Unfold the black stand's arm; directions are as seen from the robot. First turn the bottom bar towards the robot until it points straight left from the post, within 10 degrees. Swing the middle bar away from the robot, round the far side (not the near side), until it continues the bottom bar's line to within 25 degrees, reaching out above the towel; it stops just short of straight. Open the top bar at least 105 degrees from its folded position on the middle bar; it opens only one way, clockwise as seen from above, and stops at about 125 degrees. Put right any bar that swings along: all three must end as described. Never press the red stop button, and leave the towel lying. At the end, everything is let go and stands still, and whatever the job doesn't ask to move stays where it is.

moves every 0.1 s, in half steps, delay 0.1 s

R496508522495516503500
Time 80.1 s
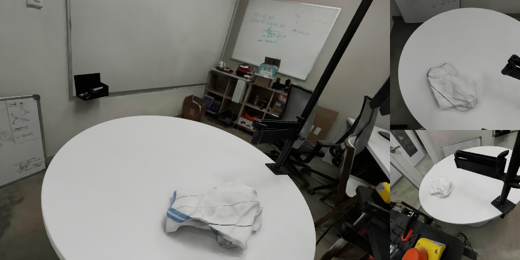C525 R580508327439567541554498584073

R494514543493532507500
R490522561488546511500
R488534577487554509500
R488544583484558509500
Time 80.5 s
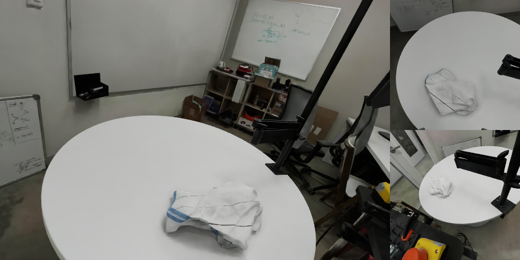C525 R580508331440565547564504577073

R489544581484560509500
R489538581485560510500
R489534581486562512500
R490536583488562514500
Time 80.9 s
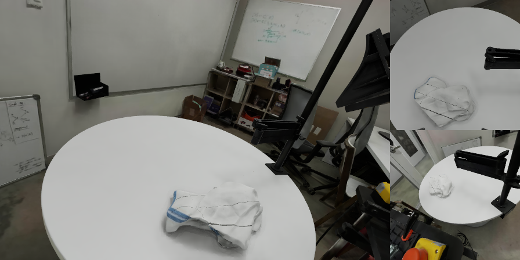C525 R578513342451567556581512557073

R492540582486562512500
R496544581486562512500
R496544581485562510500
R498546577485562510500
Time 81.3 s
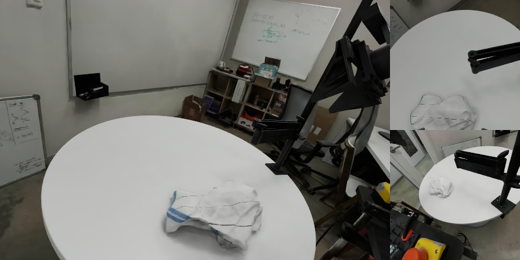C525 R576517352463568564593521532073

R498548577485562510500
R503554574485562510500
R507558571484564509500
R510562569483564507500
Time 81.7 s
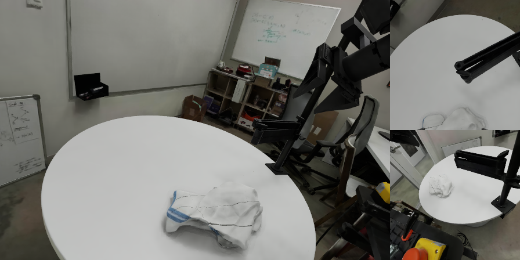C525 R574520364476569569595530504073

R512566565480562507500
R519574558478562503500
R524580554475562503500
R528584549474562501500
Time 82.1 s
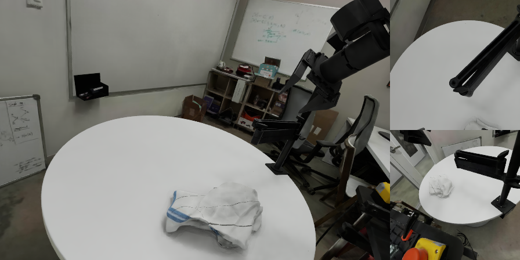C525 R571524375488570570589538477073

R529588548473562500500
R531590544473562500500
R533592543473562500500
R537596538473562500500
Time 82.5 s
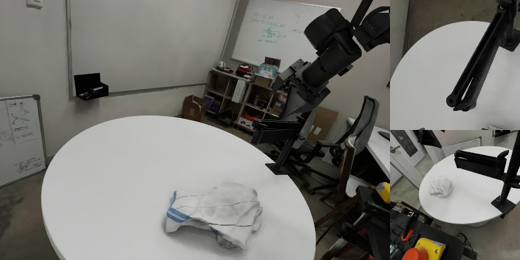C525 R571529386501575566576543451073

R539598534470562499500
R540604533472558498500
R542608531472554498500
R541596513475540493500
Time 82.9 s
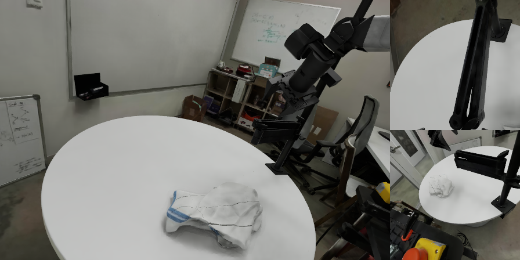C525 R571536396511580559556544430073

R542594507477528489500
R538588502481516487500
R533582506484510487500
R532582507486506488500
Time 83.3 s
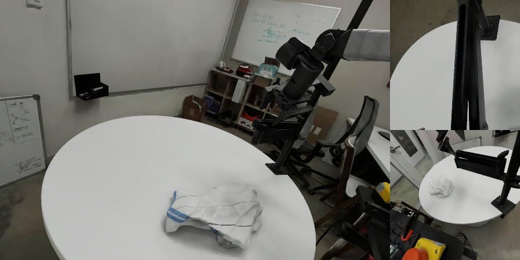C525 R573543400517583554547541422073

R528578505486504488500
R522574504487504489500
R518572504490502490500
R516570506490502490500
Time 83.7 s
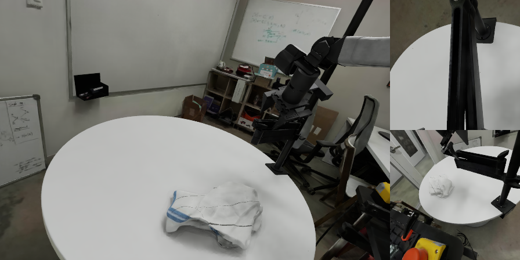C525 R576547401519584551546539420073

R515566507491502491500
R517566510491502491500
R516562508491500491500
R513554505493500493500
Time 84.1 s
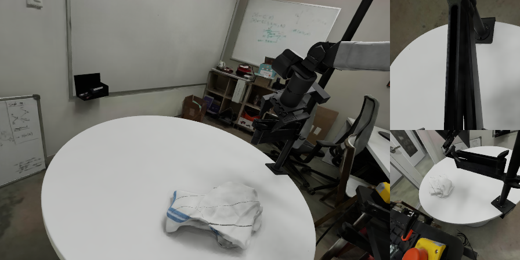C525 R576550402520584551545538419073

R511550502493500493500
R509548499493500493500
R509548496491498491500
R509548496491498491500
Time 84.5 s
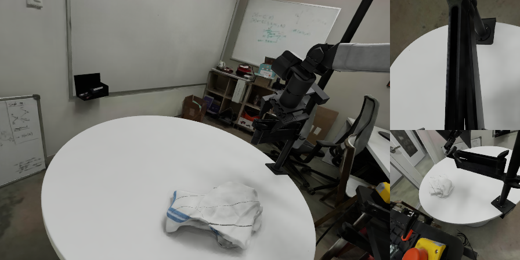C525 R577551403520584551545538419073

R509544496493500493500
R508532497494500495500
R507512500
R503500500
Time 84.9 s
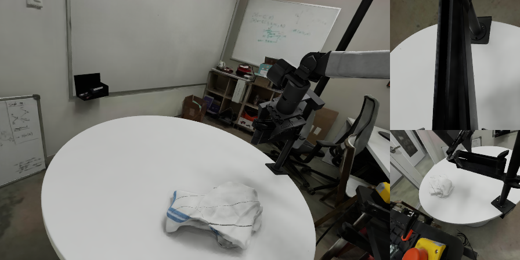C525 R577557403523585548546534418073

R503494500
R500496500
hold
hold
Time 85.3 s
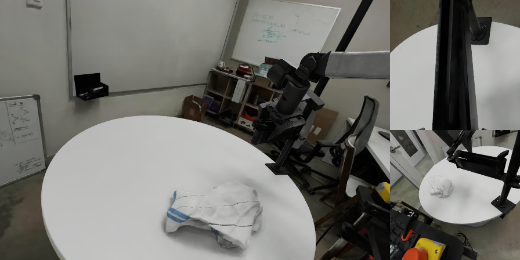C525 R578557403523585548546534418073

R502500496
R504502495
R504504495
R504502495
R504504495
R502502496499500498460
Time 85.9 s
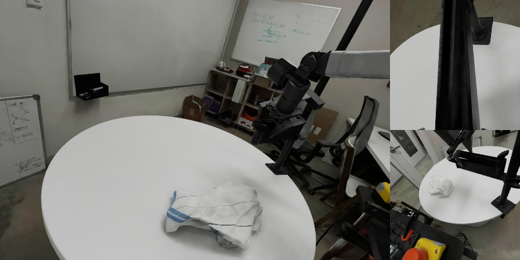C525 R577556403522585548546534418073

R502502496499500498460
R502502499499500498461
R496498505504502502474
R496498505504502502474
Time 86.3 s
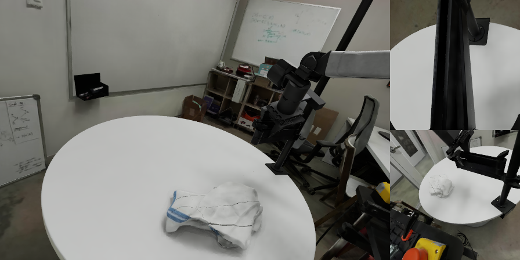C525 R578557402523585547547532418047

R496498505504502502474
R496498505
R496498505
R496498505
R497498507
R497498507
R497498507
R497498507
R499498506
R499498506
R499498506
R496498505
R513498481501484502490
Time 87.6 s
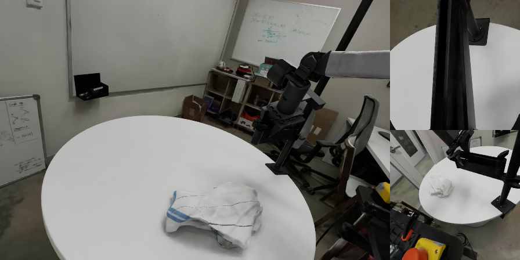C525 R578557402524585547547532418047

R529496457501470502490
R544496437500454500490
R558498422491444494472
R574502411485436486470
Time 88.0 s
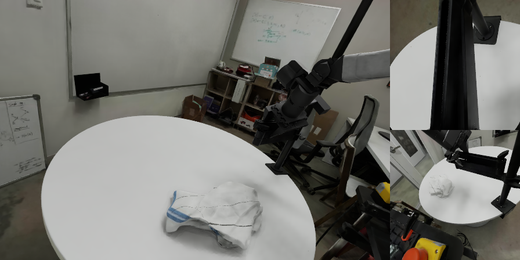C525 R579556401513581557550544426052

R588504403480432480469
R597504402479430473469
R600506409479434471468
R597506416479440471490
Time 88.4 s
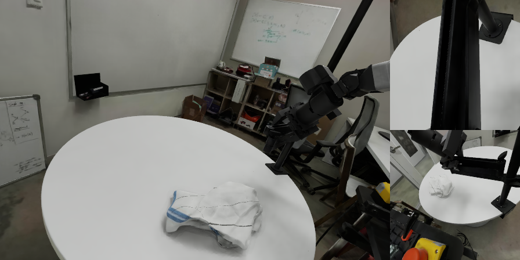C525 R584555393497580561563549440053

R585506430481452470490
R574506442482464468490
R556506458482478468490
R548506464482486468490
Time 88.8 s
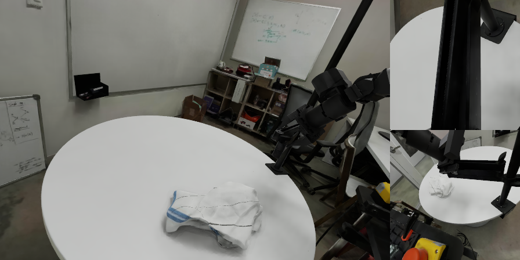C525 R588556390489580559570548447053

R541506468482490468490
R537504473482494468490
R534504476484498470490
R529506479485500472490
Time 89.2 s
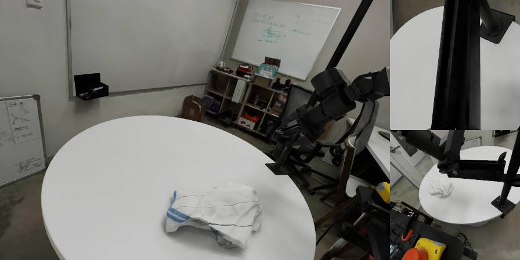C525 R588555390491581558570546446052

R524506483486502473490
R518506487485504476490
R518506487486504480490
R517508486488502484471
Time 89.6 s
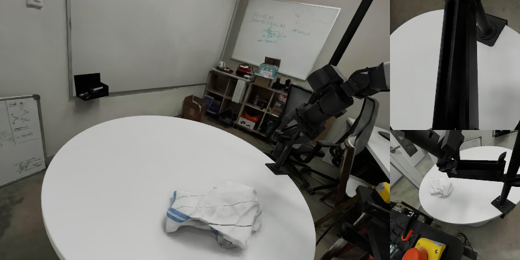C525 R588555389497582557571541444050

R517508486488500486472
R518508487489498488472
R515508487489498488490
R517510486489498488490
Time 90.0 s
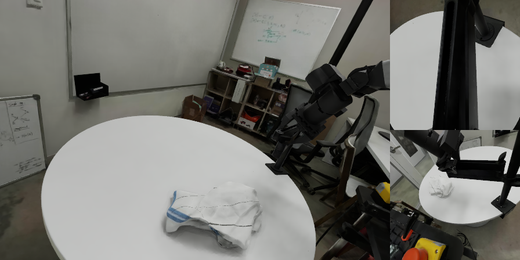C525 R588555389499583556571540443049

R515508487490498490490
R515510487491498491490
R515510487491498491490
R515510487493498493490
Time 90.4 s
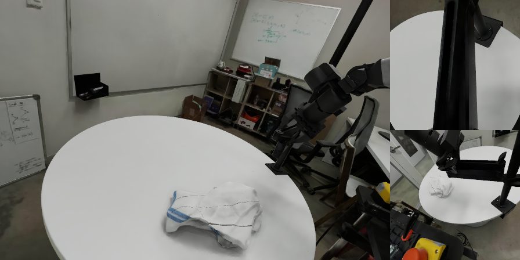C525 R588555389500583555572538442048

R515510487493498493490
R514510488495498493490
R514508488495498493490
R514510488495498493490
R509504491495498493520
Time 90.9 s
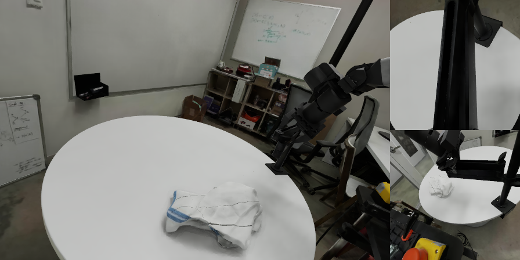C525 R588555389500584555572538442048

R505500497495498493520
R525500511494496477519
R532496534499496471500
R542498551504496460500
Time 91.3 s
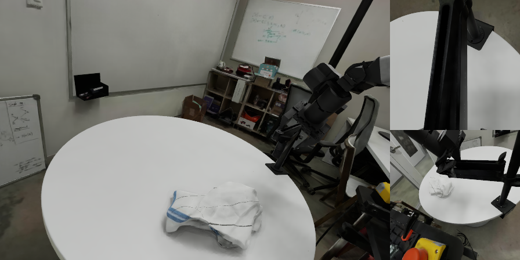C525 R592555389507585552577529443068

R549502556504496453500
R548504557504496450500
R545504559504496450500
R536502558505496455500
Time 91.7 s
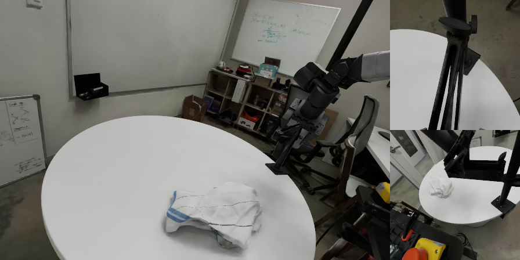C525 R601556397527581552584507446067

R528500554505496462500
R518496549506496471500
R501494536508498484500
R494492536510498490500
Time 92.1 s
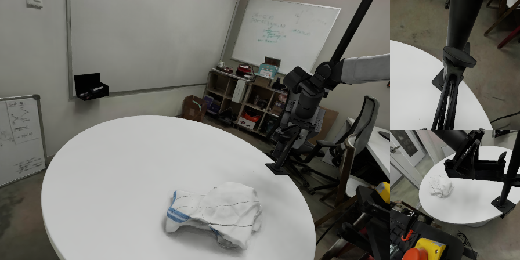C525 R609557403545573552584485449067

R488494535511498495500
R487496536509498496500
R482500537512498499500
R481500538511498502500
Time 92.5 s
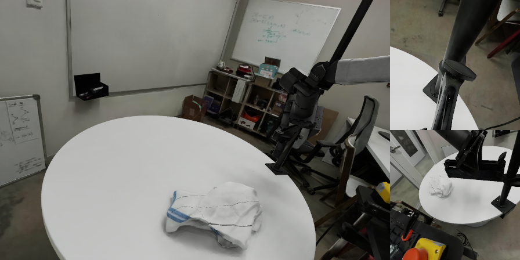C525 R612556406552567552583475450067

R476500539512498504500
R475500540514500502500
R471500535515500507500
R466500529514500512500
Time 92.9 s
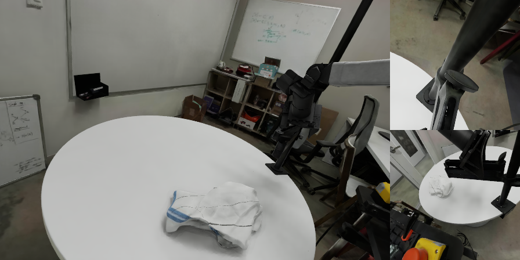C525 R615556408557563553581468452067

R465500523514500517500
R461498525516500518500
R460500526517500520500
R460500526517500520500
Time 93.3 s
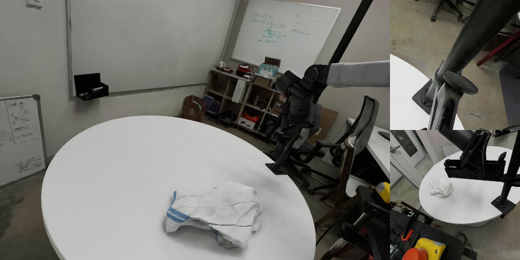C525 R615556408558562552580465452067

R460500526517500520500
R463500527516500518500
R469500525513500518500
R474500519510500515500
R481502511506498508500
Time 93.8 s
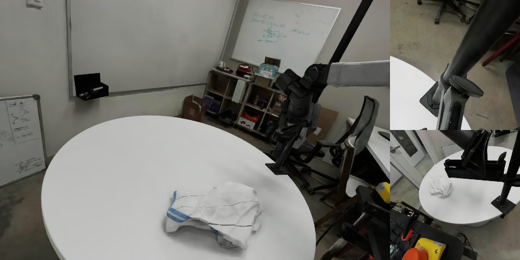C525 R613555411555563555582472450067

R489504505
R494504499
R498504497
R499502496
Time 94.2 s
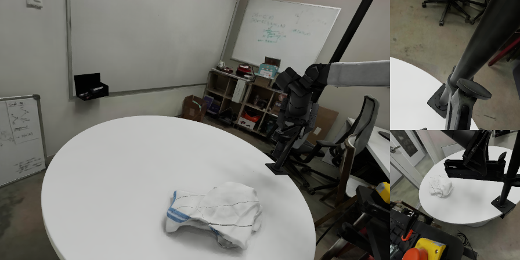C525 R611556412553563556583476449067

R499502496
R499500496
R502500496
R503500498
R505502497
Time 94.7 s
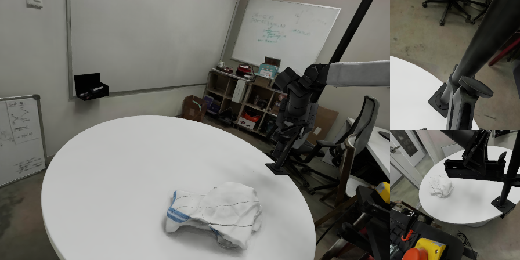C525 R611556412553563557583476449067

R505500497
R505500497
R503500498499502498460
R503500498499502498460
R489500508494488495460
R469500522490472490469
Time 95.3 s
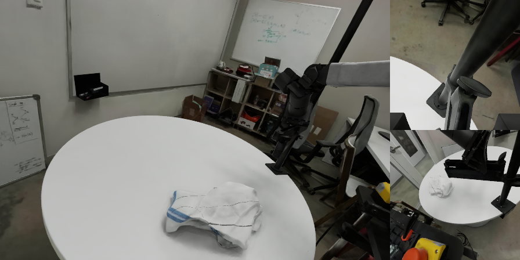C525 R611556412554563556582475449029

R454500532486456488475
R443500541486442483475
R437500542484430482475
R434500545484422477490
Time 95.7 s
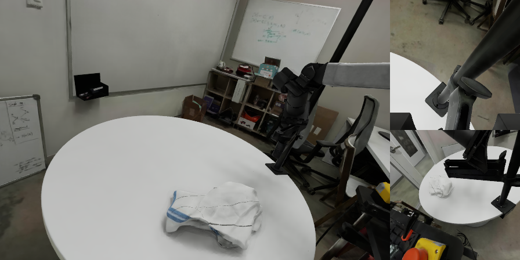C525 R610556413553563556584469455027

R423500547487416478474
R413502550488412479473
R400502549492408481472
R390504549493404483472
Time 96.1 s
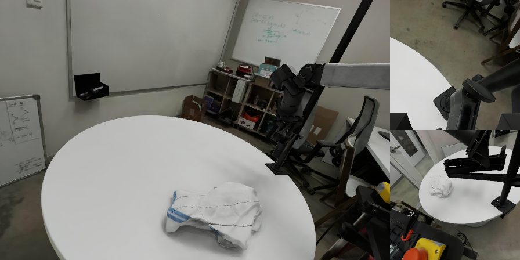C525 R605555417544563564590464475030

R381504543493400483490
R373504539496398483490
R362506534496396488470
R350506528499392491469
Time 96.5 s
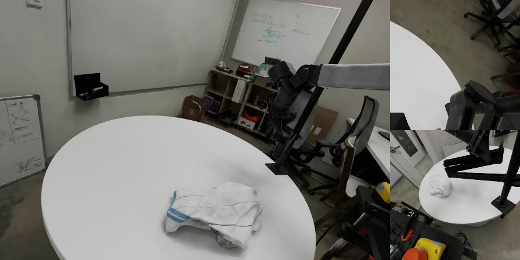C525 R597555421530563571592460497032

R340506520500390493469
R334508512500386493490
R354508508499398496490
R348508497499396496490
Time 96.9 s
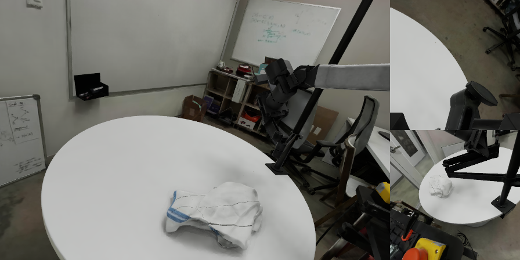C525 R588555423515564576589459517033

R339508487500390497490
R349508487500398497490
R341510476502392499490
R332510465500386500490
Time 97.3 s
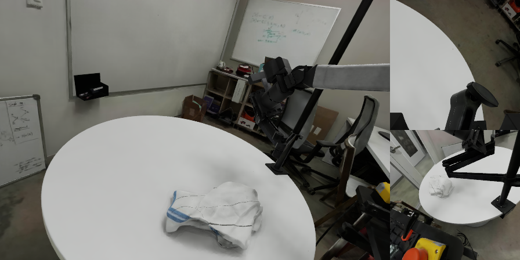C525 R581555423503564577585458532034

R345510465500392500490
R338510451500386500490
R352510454500396500490
R341510442500388500490
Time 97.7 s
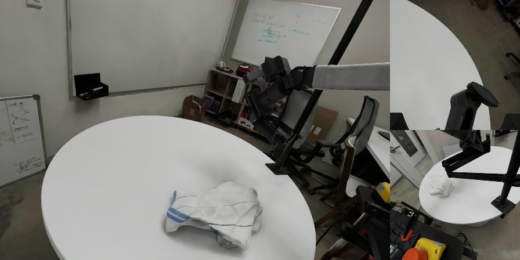C525 R574555422491564576579458544034

R355510444500396497490
R344510429502386499490
R356510433500394500490
R366510436500400497490
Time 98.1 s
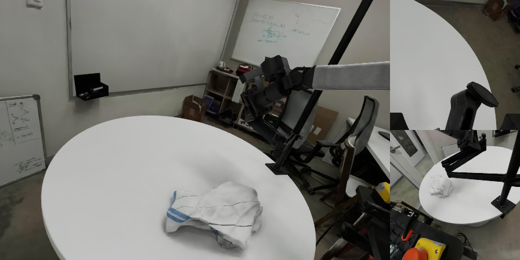C525 R568555421481564575574459554034

R359512423500392497490
R366512426500398497490
R373512428500402497490
R366512411500394497490
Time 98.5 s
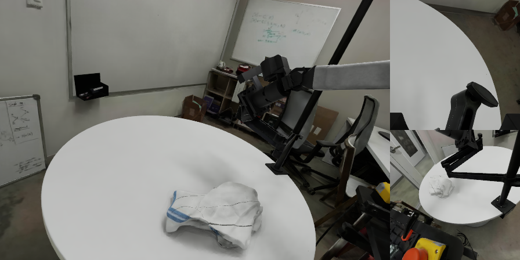C525 R564555419474564572568459561034

R371512415500398497490
R376512419500402497490
R370512404500392497490
R374512406500396497490
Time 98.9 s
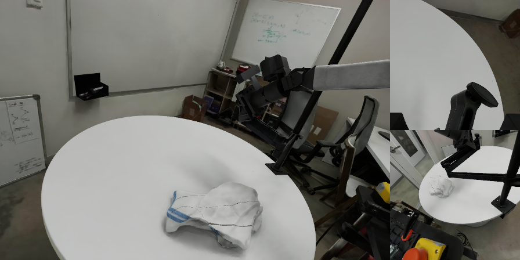C525 R560555418467563570563459566034

R379512409500400497490
R375512393500392497490
R381512395500396497490
R388514401500400497490
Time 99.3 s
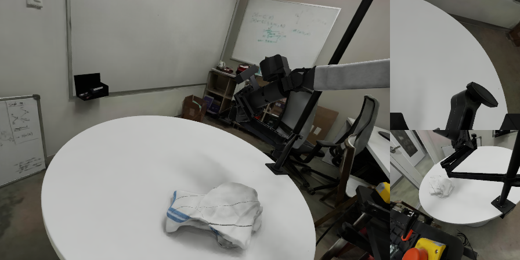C525 R556555415460563567556459572034

R380514384499392496490
R388514388499396496490
R392514393500400497490
R389512375499390498490
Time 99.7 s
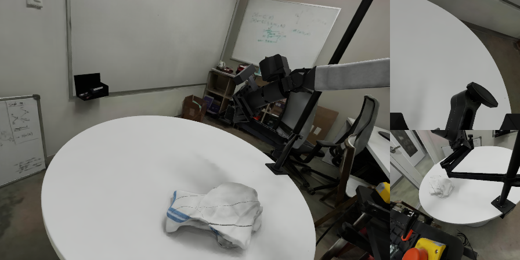C525 R553555413454563563549458577034

R394514379499396498490
R400514384500402497490
R398514371500394497490
R405514376500398497490
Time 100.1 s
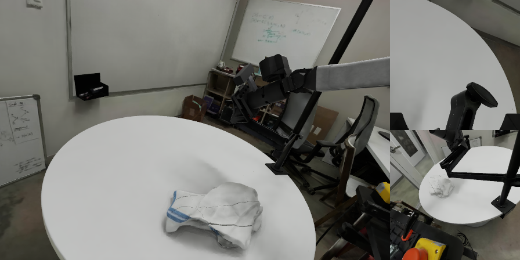C525 R549555409448563557541459582034

R409514383500404497490
R406514365500394497490
R410514370499398498490
R415514374499402498490
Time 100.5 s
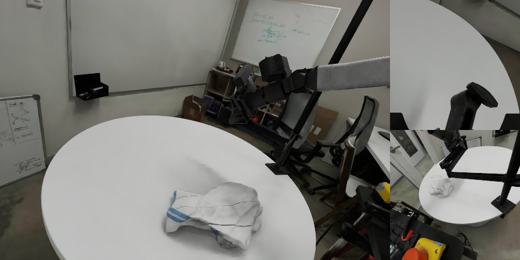C525 R547555406443563553532458585034

R411514357500394500490
R414514362498398501490
R419512369498402501490
R418512354498396501490
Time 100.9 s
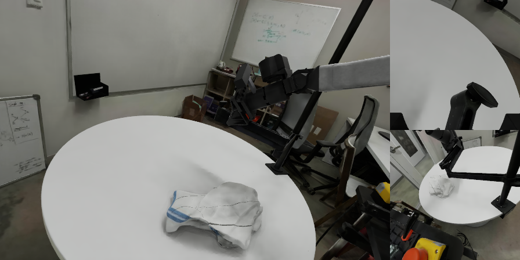C525 R544555402438563547524458588034

R421512358498398501490
R424512362498400501490
R430512373498408501490
R425512350498396504490
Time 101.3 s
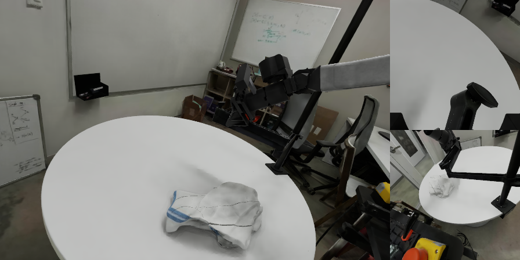C525 R542555400435563543517458589034

R425512350498396504490
R428512355498400504490
R433512368498410504490
R434512346498396504490
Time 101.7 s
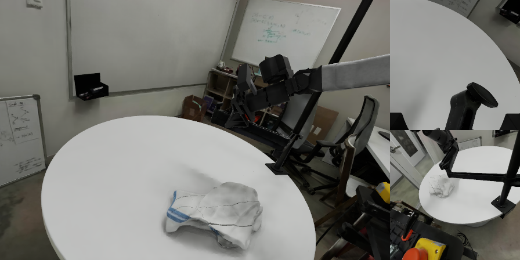C525 R541555397432563537510458590034

R435512347498398504490
R436512352498402504490
R443512364498410504490
R441512341498398504490
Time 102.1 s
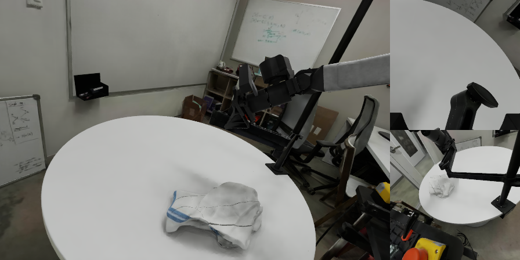C525 R539555394430563532504458591034

R442512343498398504490
R444512349496402505490
R447512361496410505490
R450512337496398508490
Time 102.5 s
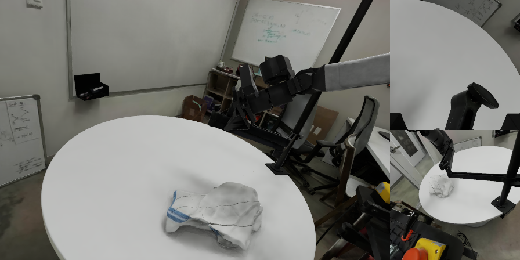C525 R538555390428564527496458591035

R451512338496400508490
R451510346496404508490
R455510360496414508490
R458510338494404509490
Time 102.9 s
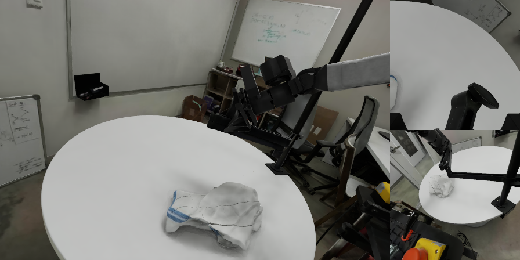C525 R537555387426564520488458590035

R458510341496404508490
R460510347496408508490
R462510360494416509490
R464510336494406512490
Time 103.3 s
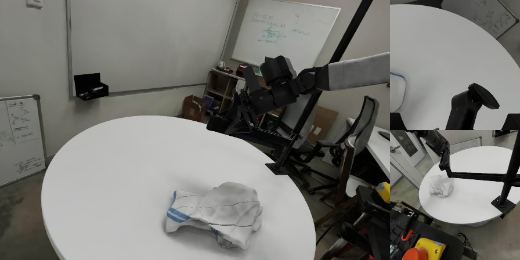C525 R537555383424564514481458589036

R467510340494408512490
R467510347495412511490
R471510332492404513490
R471510339492410513490
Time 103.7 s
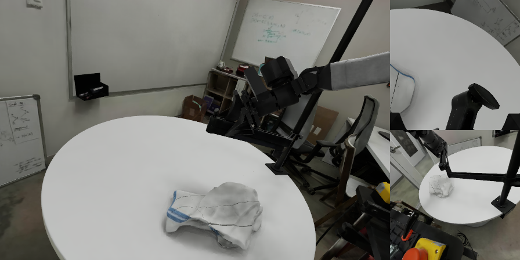C525 R536555379423564506472459587036

R471508346494414512490
R478508331490406514490
R478508339492412513490
R477508350492418513490
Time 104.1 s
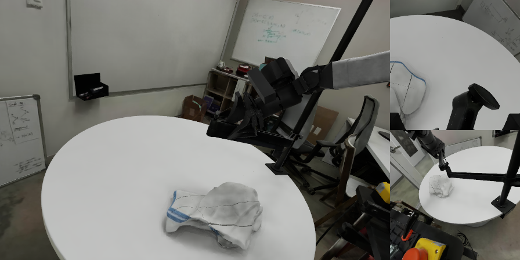C525 R536555373423564495462461584037

R483508335490412514490
R480508345490418514490
R480508355493424515490
R488506342489418515490
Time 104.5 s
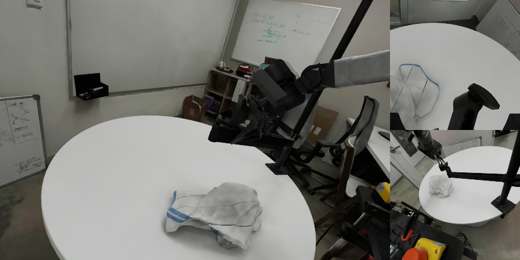C525 R537555367424563484452463579037

R485506351489424515490
R494506333487414516490
R490506348487424516490
R500506335483418517490
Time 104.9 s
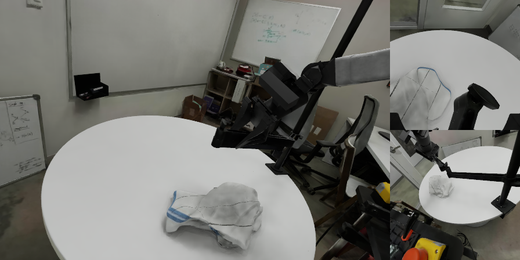C525 R539555361428563471441465572038

R495506351484428516490
R503504338480422517490
R497504355483432517490
R488504369484442519490
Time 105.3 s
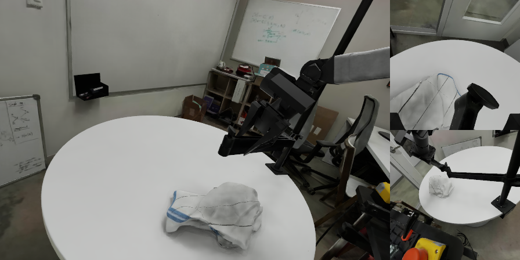C525 R542555353434562457429468563038

R495504369477448509490
R507504362466452500490
R504502367468454500490
R499504375475458503490
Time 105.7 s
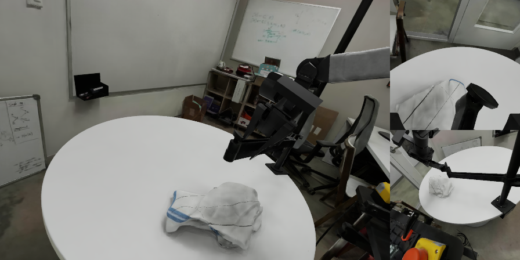C525 R545555349439560449424472558038

R494504381478462503490
R490504387479466505490
R490504389479468505490
R488504390479468505490
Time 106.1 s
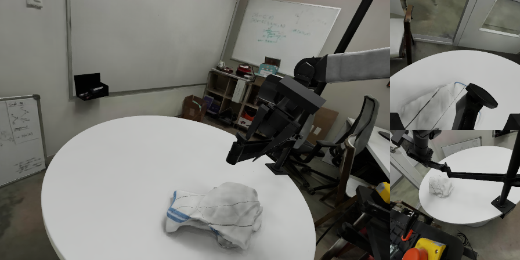C525 R546555348441560446421473556038

R493504414485474503490
R495504435491480501490
R497506448496484501490
R497506448496484501490
R500506458497486500490
R500506468500488500490
R503506476502490499490
R503506480503492498490
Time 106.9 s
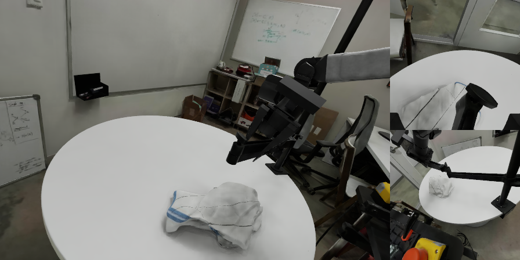C525 R546555348441560445421473556038

R505506487505492497490
R507506490505494497490
R509506496508494497490
R508506501509496496490
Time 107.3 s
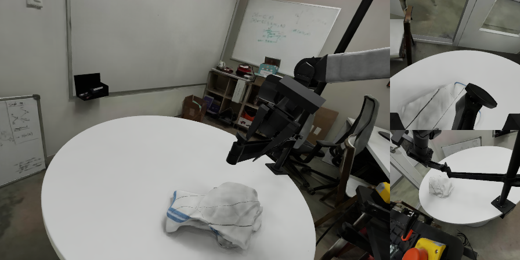C525 R546555348441559446422473556038

R510508500509496496490
R510508500509496496490
R510508500509496496490
R510508500510494497490
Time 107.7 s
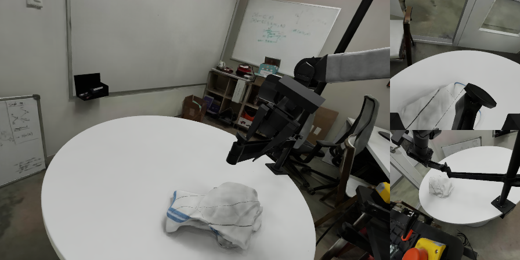C525 R546555348441559446422474557037

R510508500510494497490
R510508500510494497490
R510508500510494497490
R508506501510494497490
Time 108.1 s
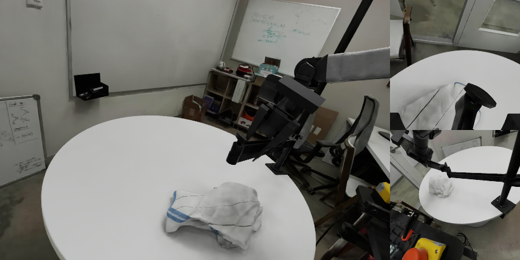C525 R546555348440559446422474557037

R510506500508494497490
R509506499508494497490
R509506499508494497490
R509506499508494497490
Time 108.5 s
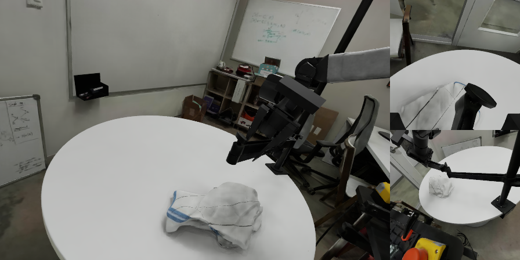C525 R546555348440560446422473557037

R509506499505494497490
R509506499505494497490
R509506499505494497490
R507504500506494498490
R506504501506494498490
R507504503506496498490
R506504501506496498490
R506504501506496498490
R507506503506496498521
R507504503506496498521
R506504501506496498520
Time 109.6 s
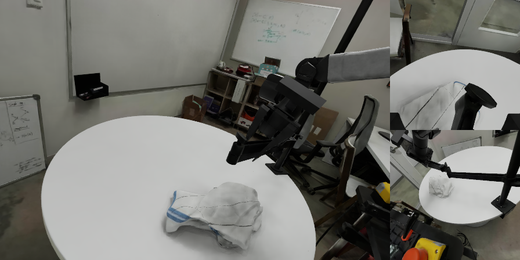C525 R546556348442562447421471554046

R500492497493506497500
R493484497486510500500
R495484496486512500500
R493482497486512500500
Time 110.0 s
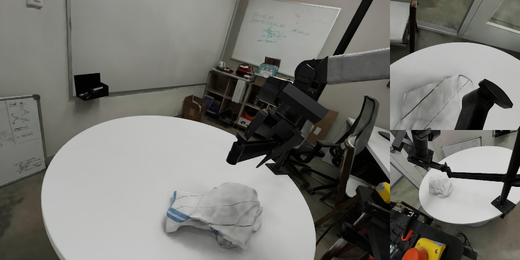C525 R547558349445566448418469547057

R493484497486512500500
R510480510489520491500
R527480525492528481500
R542480534497534475500
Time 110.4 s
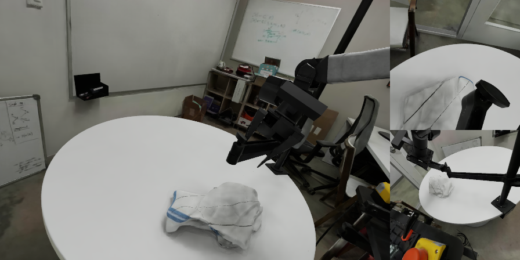C525 R548557348445565448419473552057

R552478546502538469500
R562472556507540465500
R566466558511540463500
R548466547513530474500
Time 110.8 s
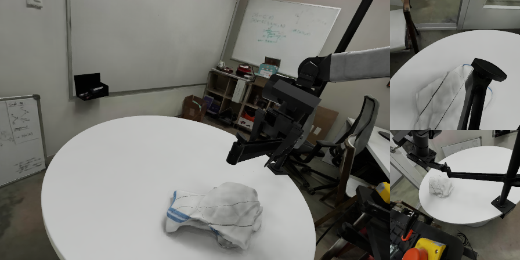C525 R554558352447571453425488565057

R544462545513526476500
R542462541514524478500
R540464543514524478500
R534468537513520484500
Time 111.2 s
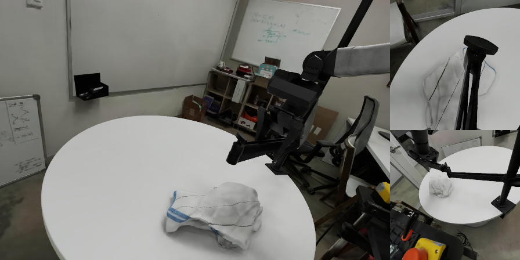C525 R560557355452578459432496573057

R530466535512518486500
R526466533512516489500
R526466533512516489500
R526466533512516489500
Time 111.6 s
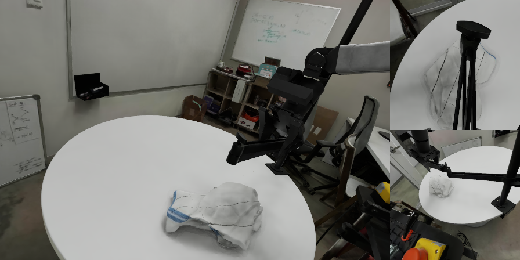C525 R564556358455581463437501578057

R526468533512516489500
R526470533512514489500
R522472531513512491500
R519474526513510494500
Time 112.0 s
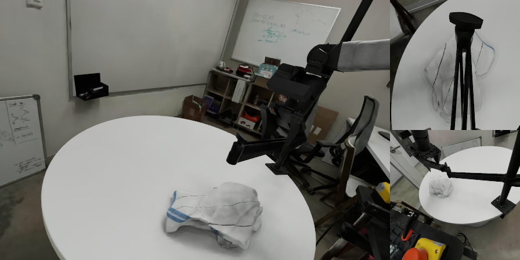C525 R566555360457584466441503581057

R513478522511508495500
R512478521510506497500
R512478521510506497500
R511478522510506497500
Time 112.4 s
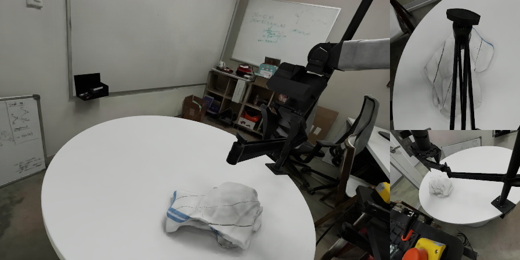C525 R567554360458585467443504582057

R510478520509506499500
R507480517509504499500
R500482510507502503500
R494490502
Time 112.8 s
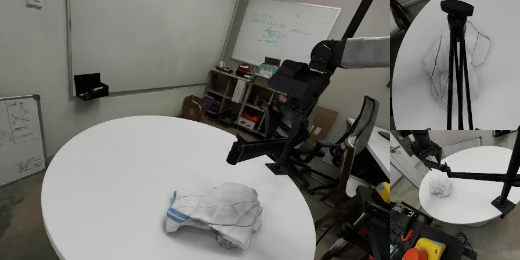C525 R569553363459587471445502584057

R492498499
R493506497
R493508497
R494508499
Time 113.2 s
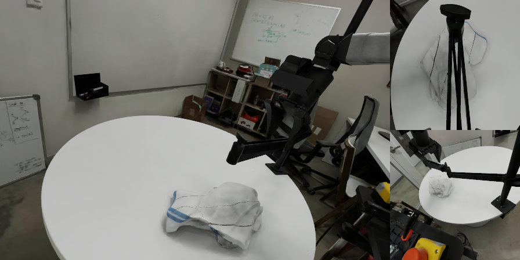C525 R569551363459587473445500584057

R494508499
R496508501
R497508500
R497508500
R497508500
R497508500
R499508498
R499508496
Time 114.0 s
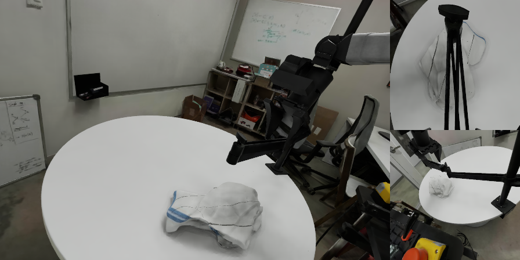C525 R569551364458587473445499584057

R499508496
R500506493497500500460
R503504490497502500460
R517502466487508492460
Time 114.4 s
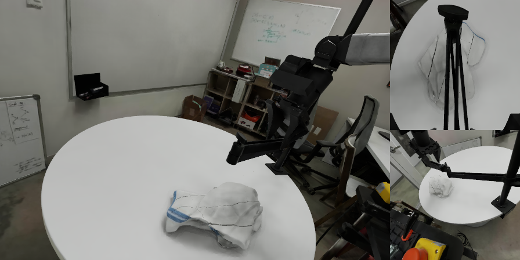C525 R569551364458587473445499584032

R530498442479514488479
R534496427480528490486
R537496410480544490486
R538496395477556489487
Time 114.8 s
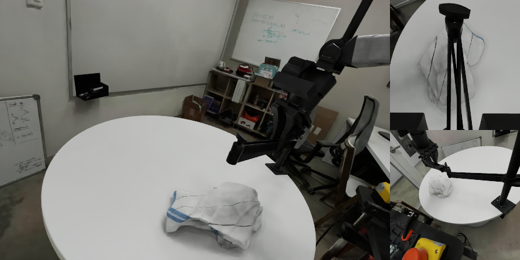C525 R570552362455586477450497587015

R534496390476560487490
R526494385476562487490
R521494384477564489490
R512494383477564489490
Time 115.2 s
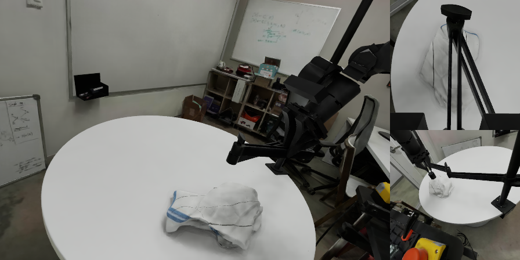C525 R573552353449585490474496596015

R505494383477564492490
R496494385478564493490
R491494384479562495490
R482494385480562497490
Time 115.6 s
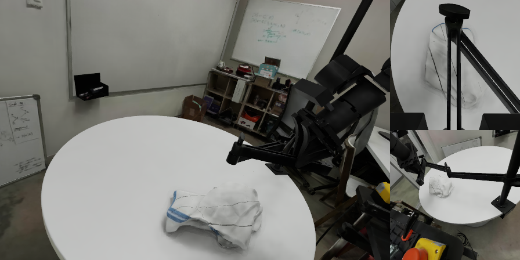C525 R575552343449586504503497600015

R474494388482560498490
R467494391481560501490
R460492396483560504490
R452492399485560506490
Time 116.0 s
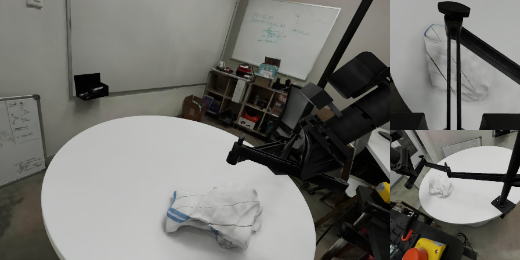C525 R573552332455587518531497595015

R448492402486560508490
R440492405484558509490
R435492409485558510490
R429490413485560510490
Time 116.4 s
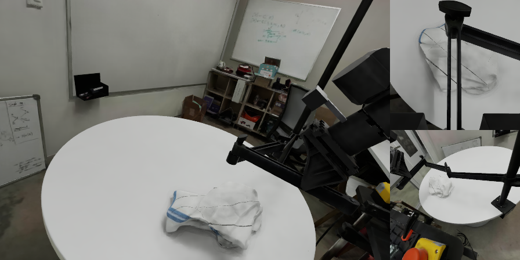C525 R569552323462587530556496583015

R422490415483562510490
R416490417483562510490
R412490421484560512490
R405490425485558513490
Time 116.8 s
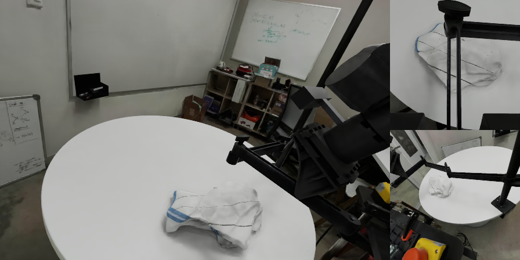C525 R562552315473588539577496563015

R399490427487558516490
R392490432488558518490
R388490435490558520490
R384490440488558521490
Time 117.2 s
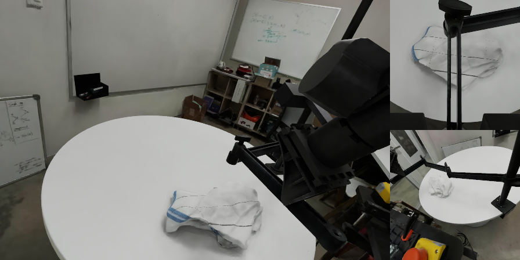C525 R554552310486588545592494540015

R381490443487558524490
R376490451489560525490
R375490456491558529490
R395490459494542529490
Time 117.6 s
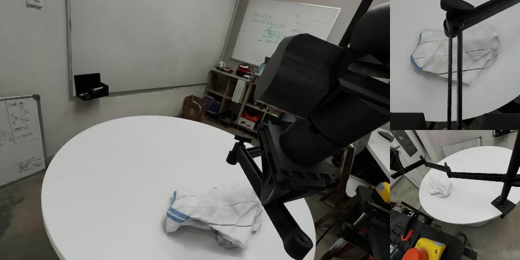C525 R543552307500588547599493513015

R435490468497522524490
R461490476501506522490
R474490481503500518490
R473492480501500519490
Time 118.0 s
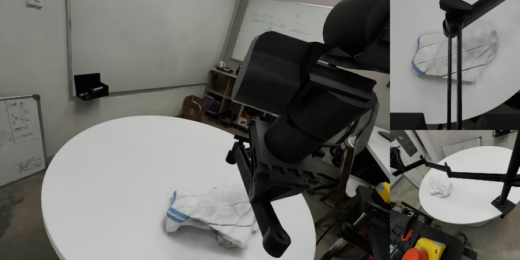C525 R540552307504588547600494503015

R481492484502498513490
R488490486503496510490
R493492490503494508490
R499492491503492505490
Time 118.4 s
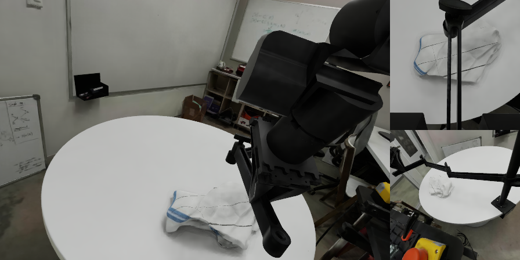C525 R540552307502588547600497503015

R504490495506492501490
R508490497507492500490
R514490500508490497490
R513490498507490495490
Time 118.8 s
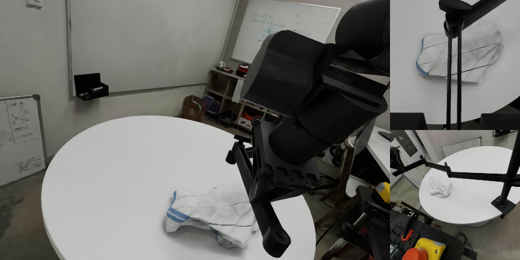C525 R540552307499588548600499504015

R513490498505490494490
R514490500505490494490
R514490500505490494490
R513490498505490494490
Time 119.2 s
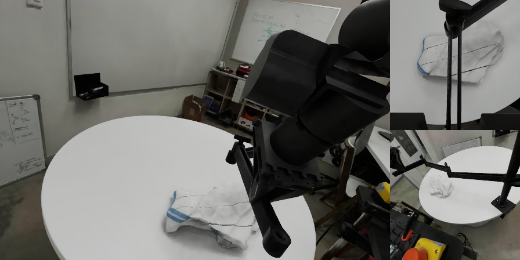C525 R539552307498588548600500504015

R513490498505490494490
R514490500504492492490
R514492500504492492490
R514492500504492492490
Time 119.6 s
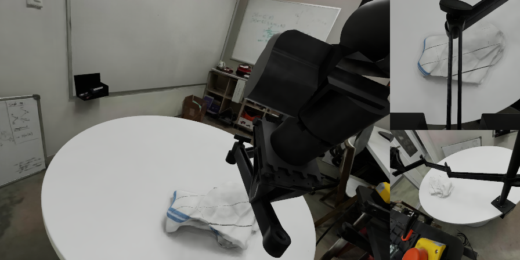C525 R539552307498588548600500504015

R514492500504494492490
R514492500504494492490
R510492500504496495490
R509492499
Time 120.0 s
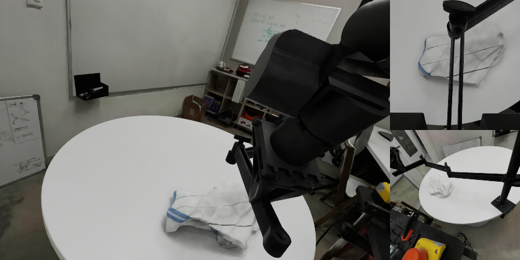C525 R539552307497587549600500507015

R509492499
R509492499
R509492499
R509494499
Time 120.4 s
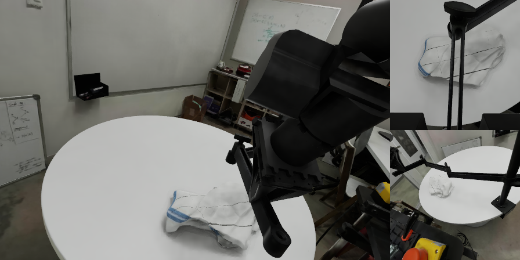C525 R539552307497587550600499507015

R509492499
R509494499
R509494499
R509494499
R507494500
R507494500
R506494498
R506494498
R506494498
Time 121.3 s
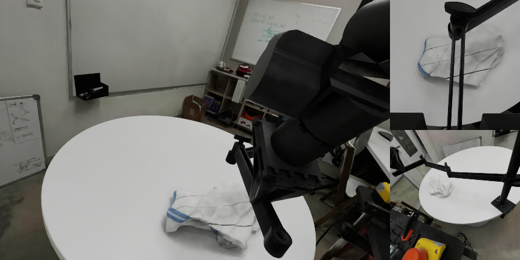C525 R540552307497586550600498508015

R504494499
R503494500
R501494502
R501494502
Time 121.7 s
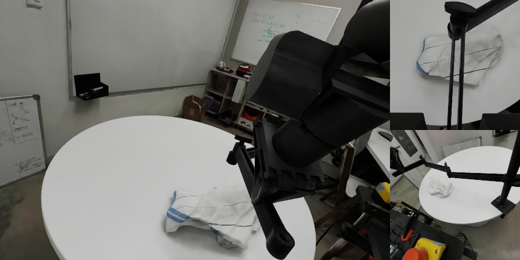C525 R540552307498587550600497508015

R501496502
R501494502
R501496502
R501496502
R501496502
R501496502
R501496502
R500494500500500500540
R498494501500500500540
R496470501501502502540
R473470504499508508534
R453460506498510514515
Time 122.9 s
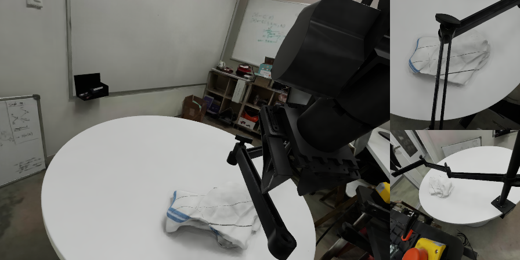C525 R548542306502586551598489514062

R437448505497512520509
R433478506497514520500
R435522505496514518500
R447572501493514507500
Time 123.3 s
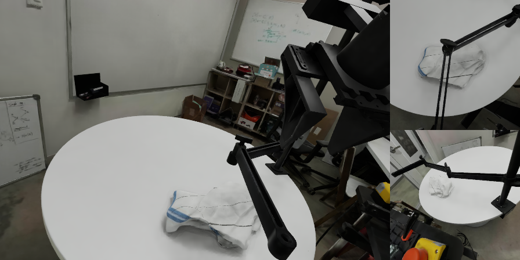C525 R547524307497585553599495515075

R451590500492514503500
R442588502492514506500
R438586502493514507500
R435584502493514510500
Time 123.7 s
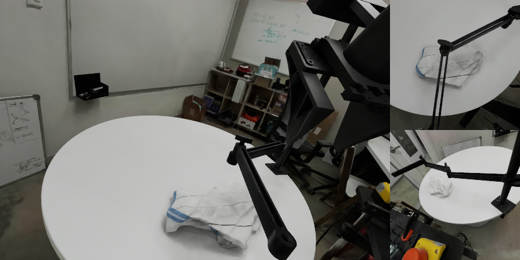C525 R549523307499585553599492515075

R435580502493514510500
R438566502495510513500
R441548503496508515500
R445526502498504518500
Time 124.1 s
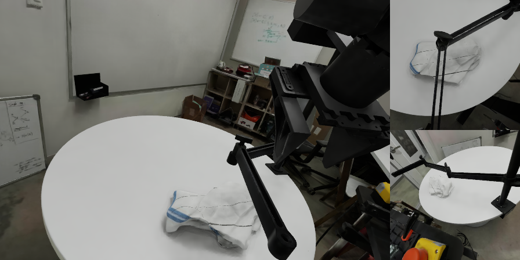C525 R547531306505586550599488511075

R452512505501502519500
R459500505503500518500
R469496505502498513500
R479496505501498509500
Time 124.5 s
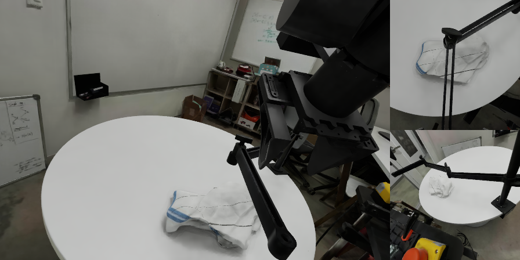C525 R543534306501587550599493509075

R488498504
R494498502
hold
hold
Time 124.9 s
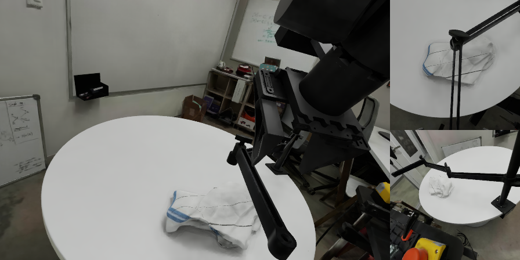C525 R540534306498587550600497509075

hold
R504500499
R506502501
R506502501
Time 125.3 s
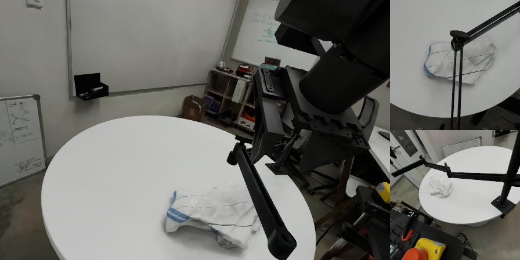C525 R540534306498586550600497509075

R506502501
R504502499
R503502500
R503502500
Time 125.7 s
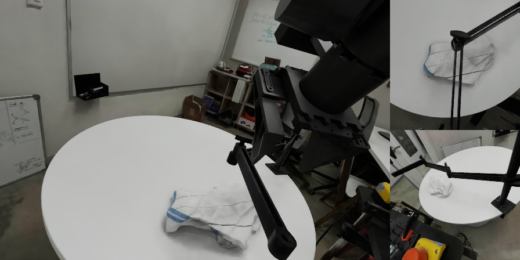C525 R540534306498586550599497510075

R504502499
R503502500
R503502500
hold
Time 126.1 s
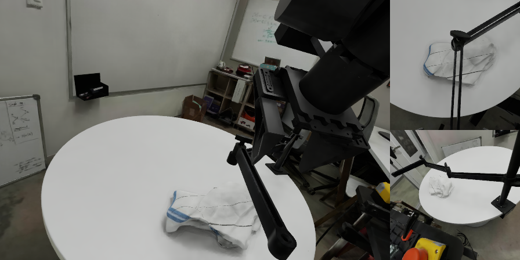C525 R540534306498586550599497510075

hold
hold
hold
hold
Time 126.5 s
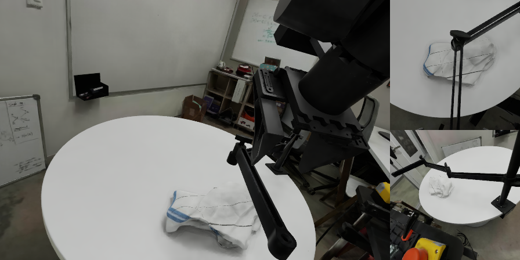C525 R540534306498586550599497510075

hold
hold
hold
hold
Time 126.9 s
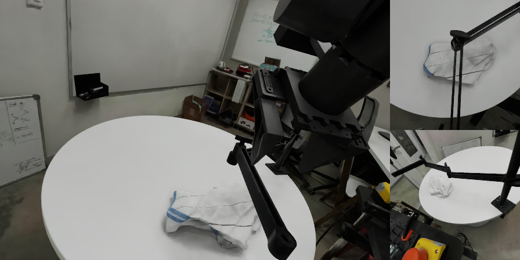C525 R540534306498586550599497510075

done
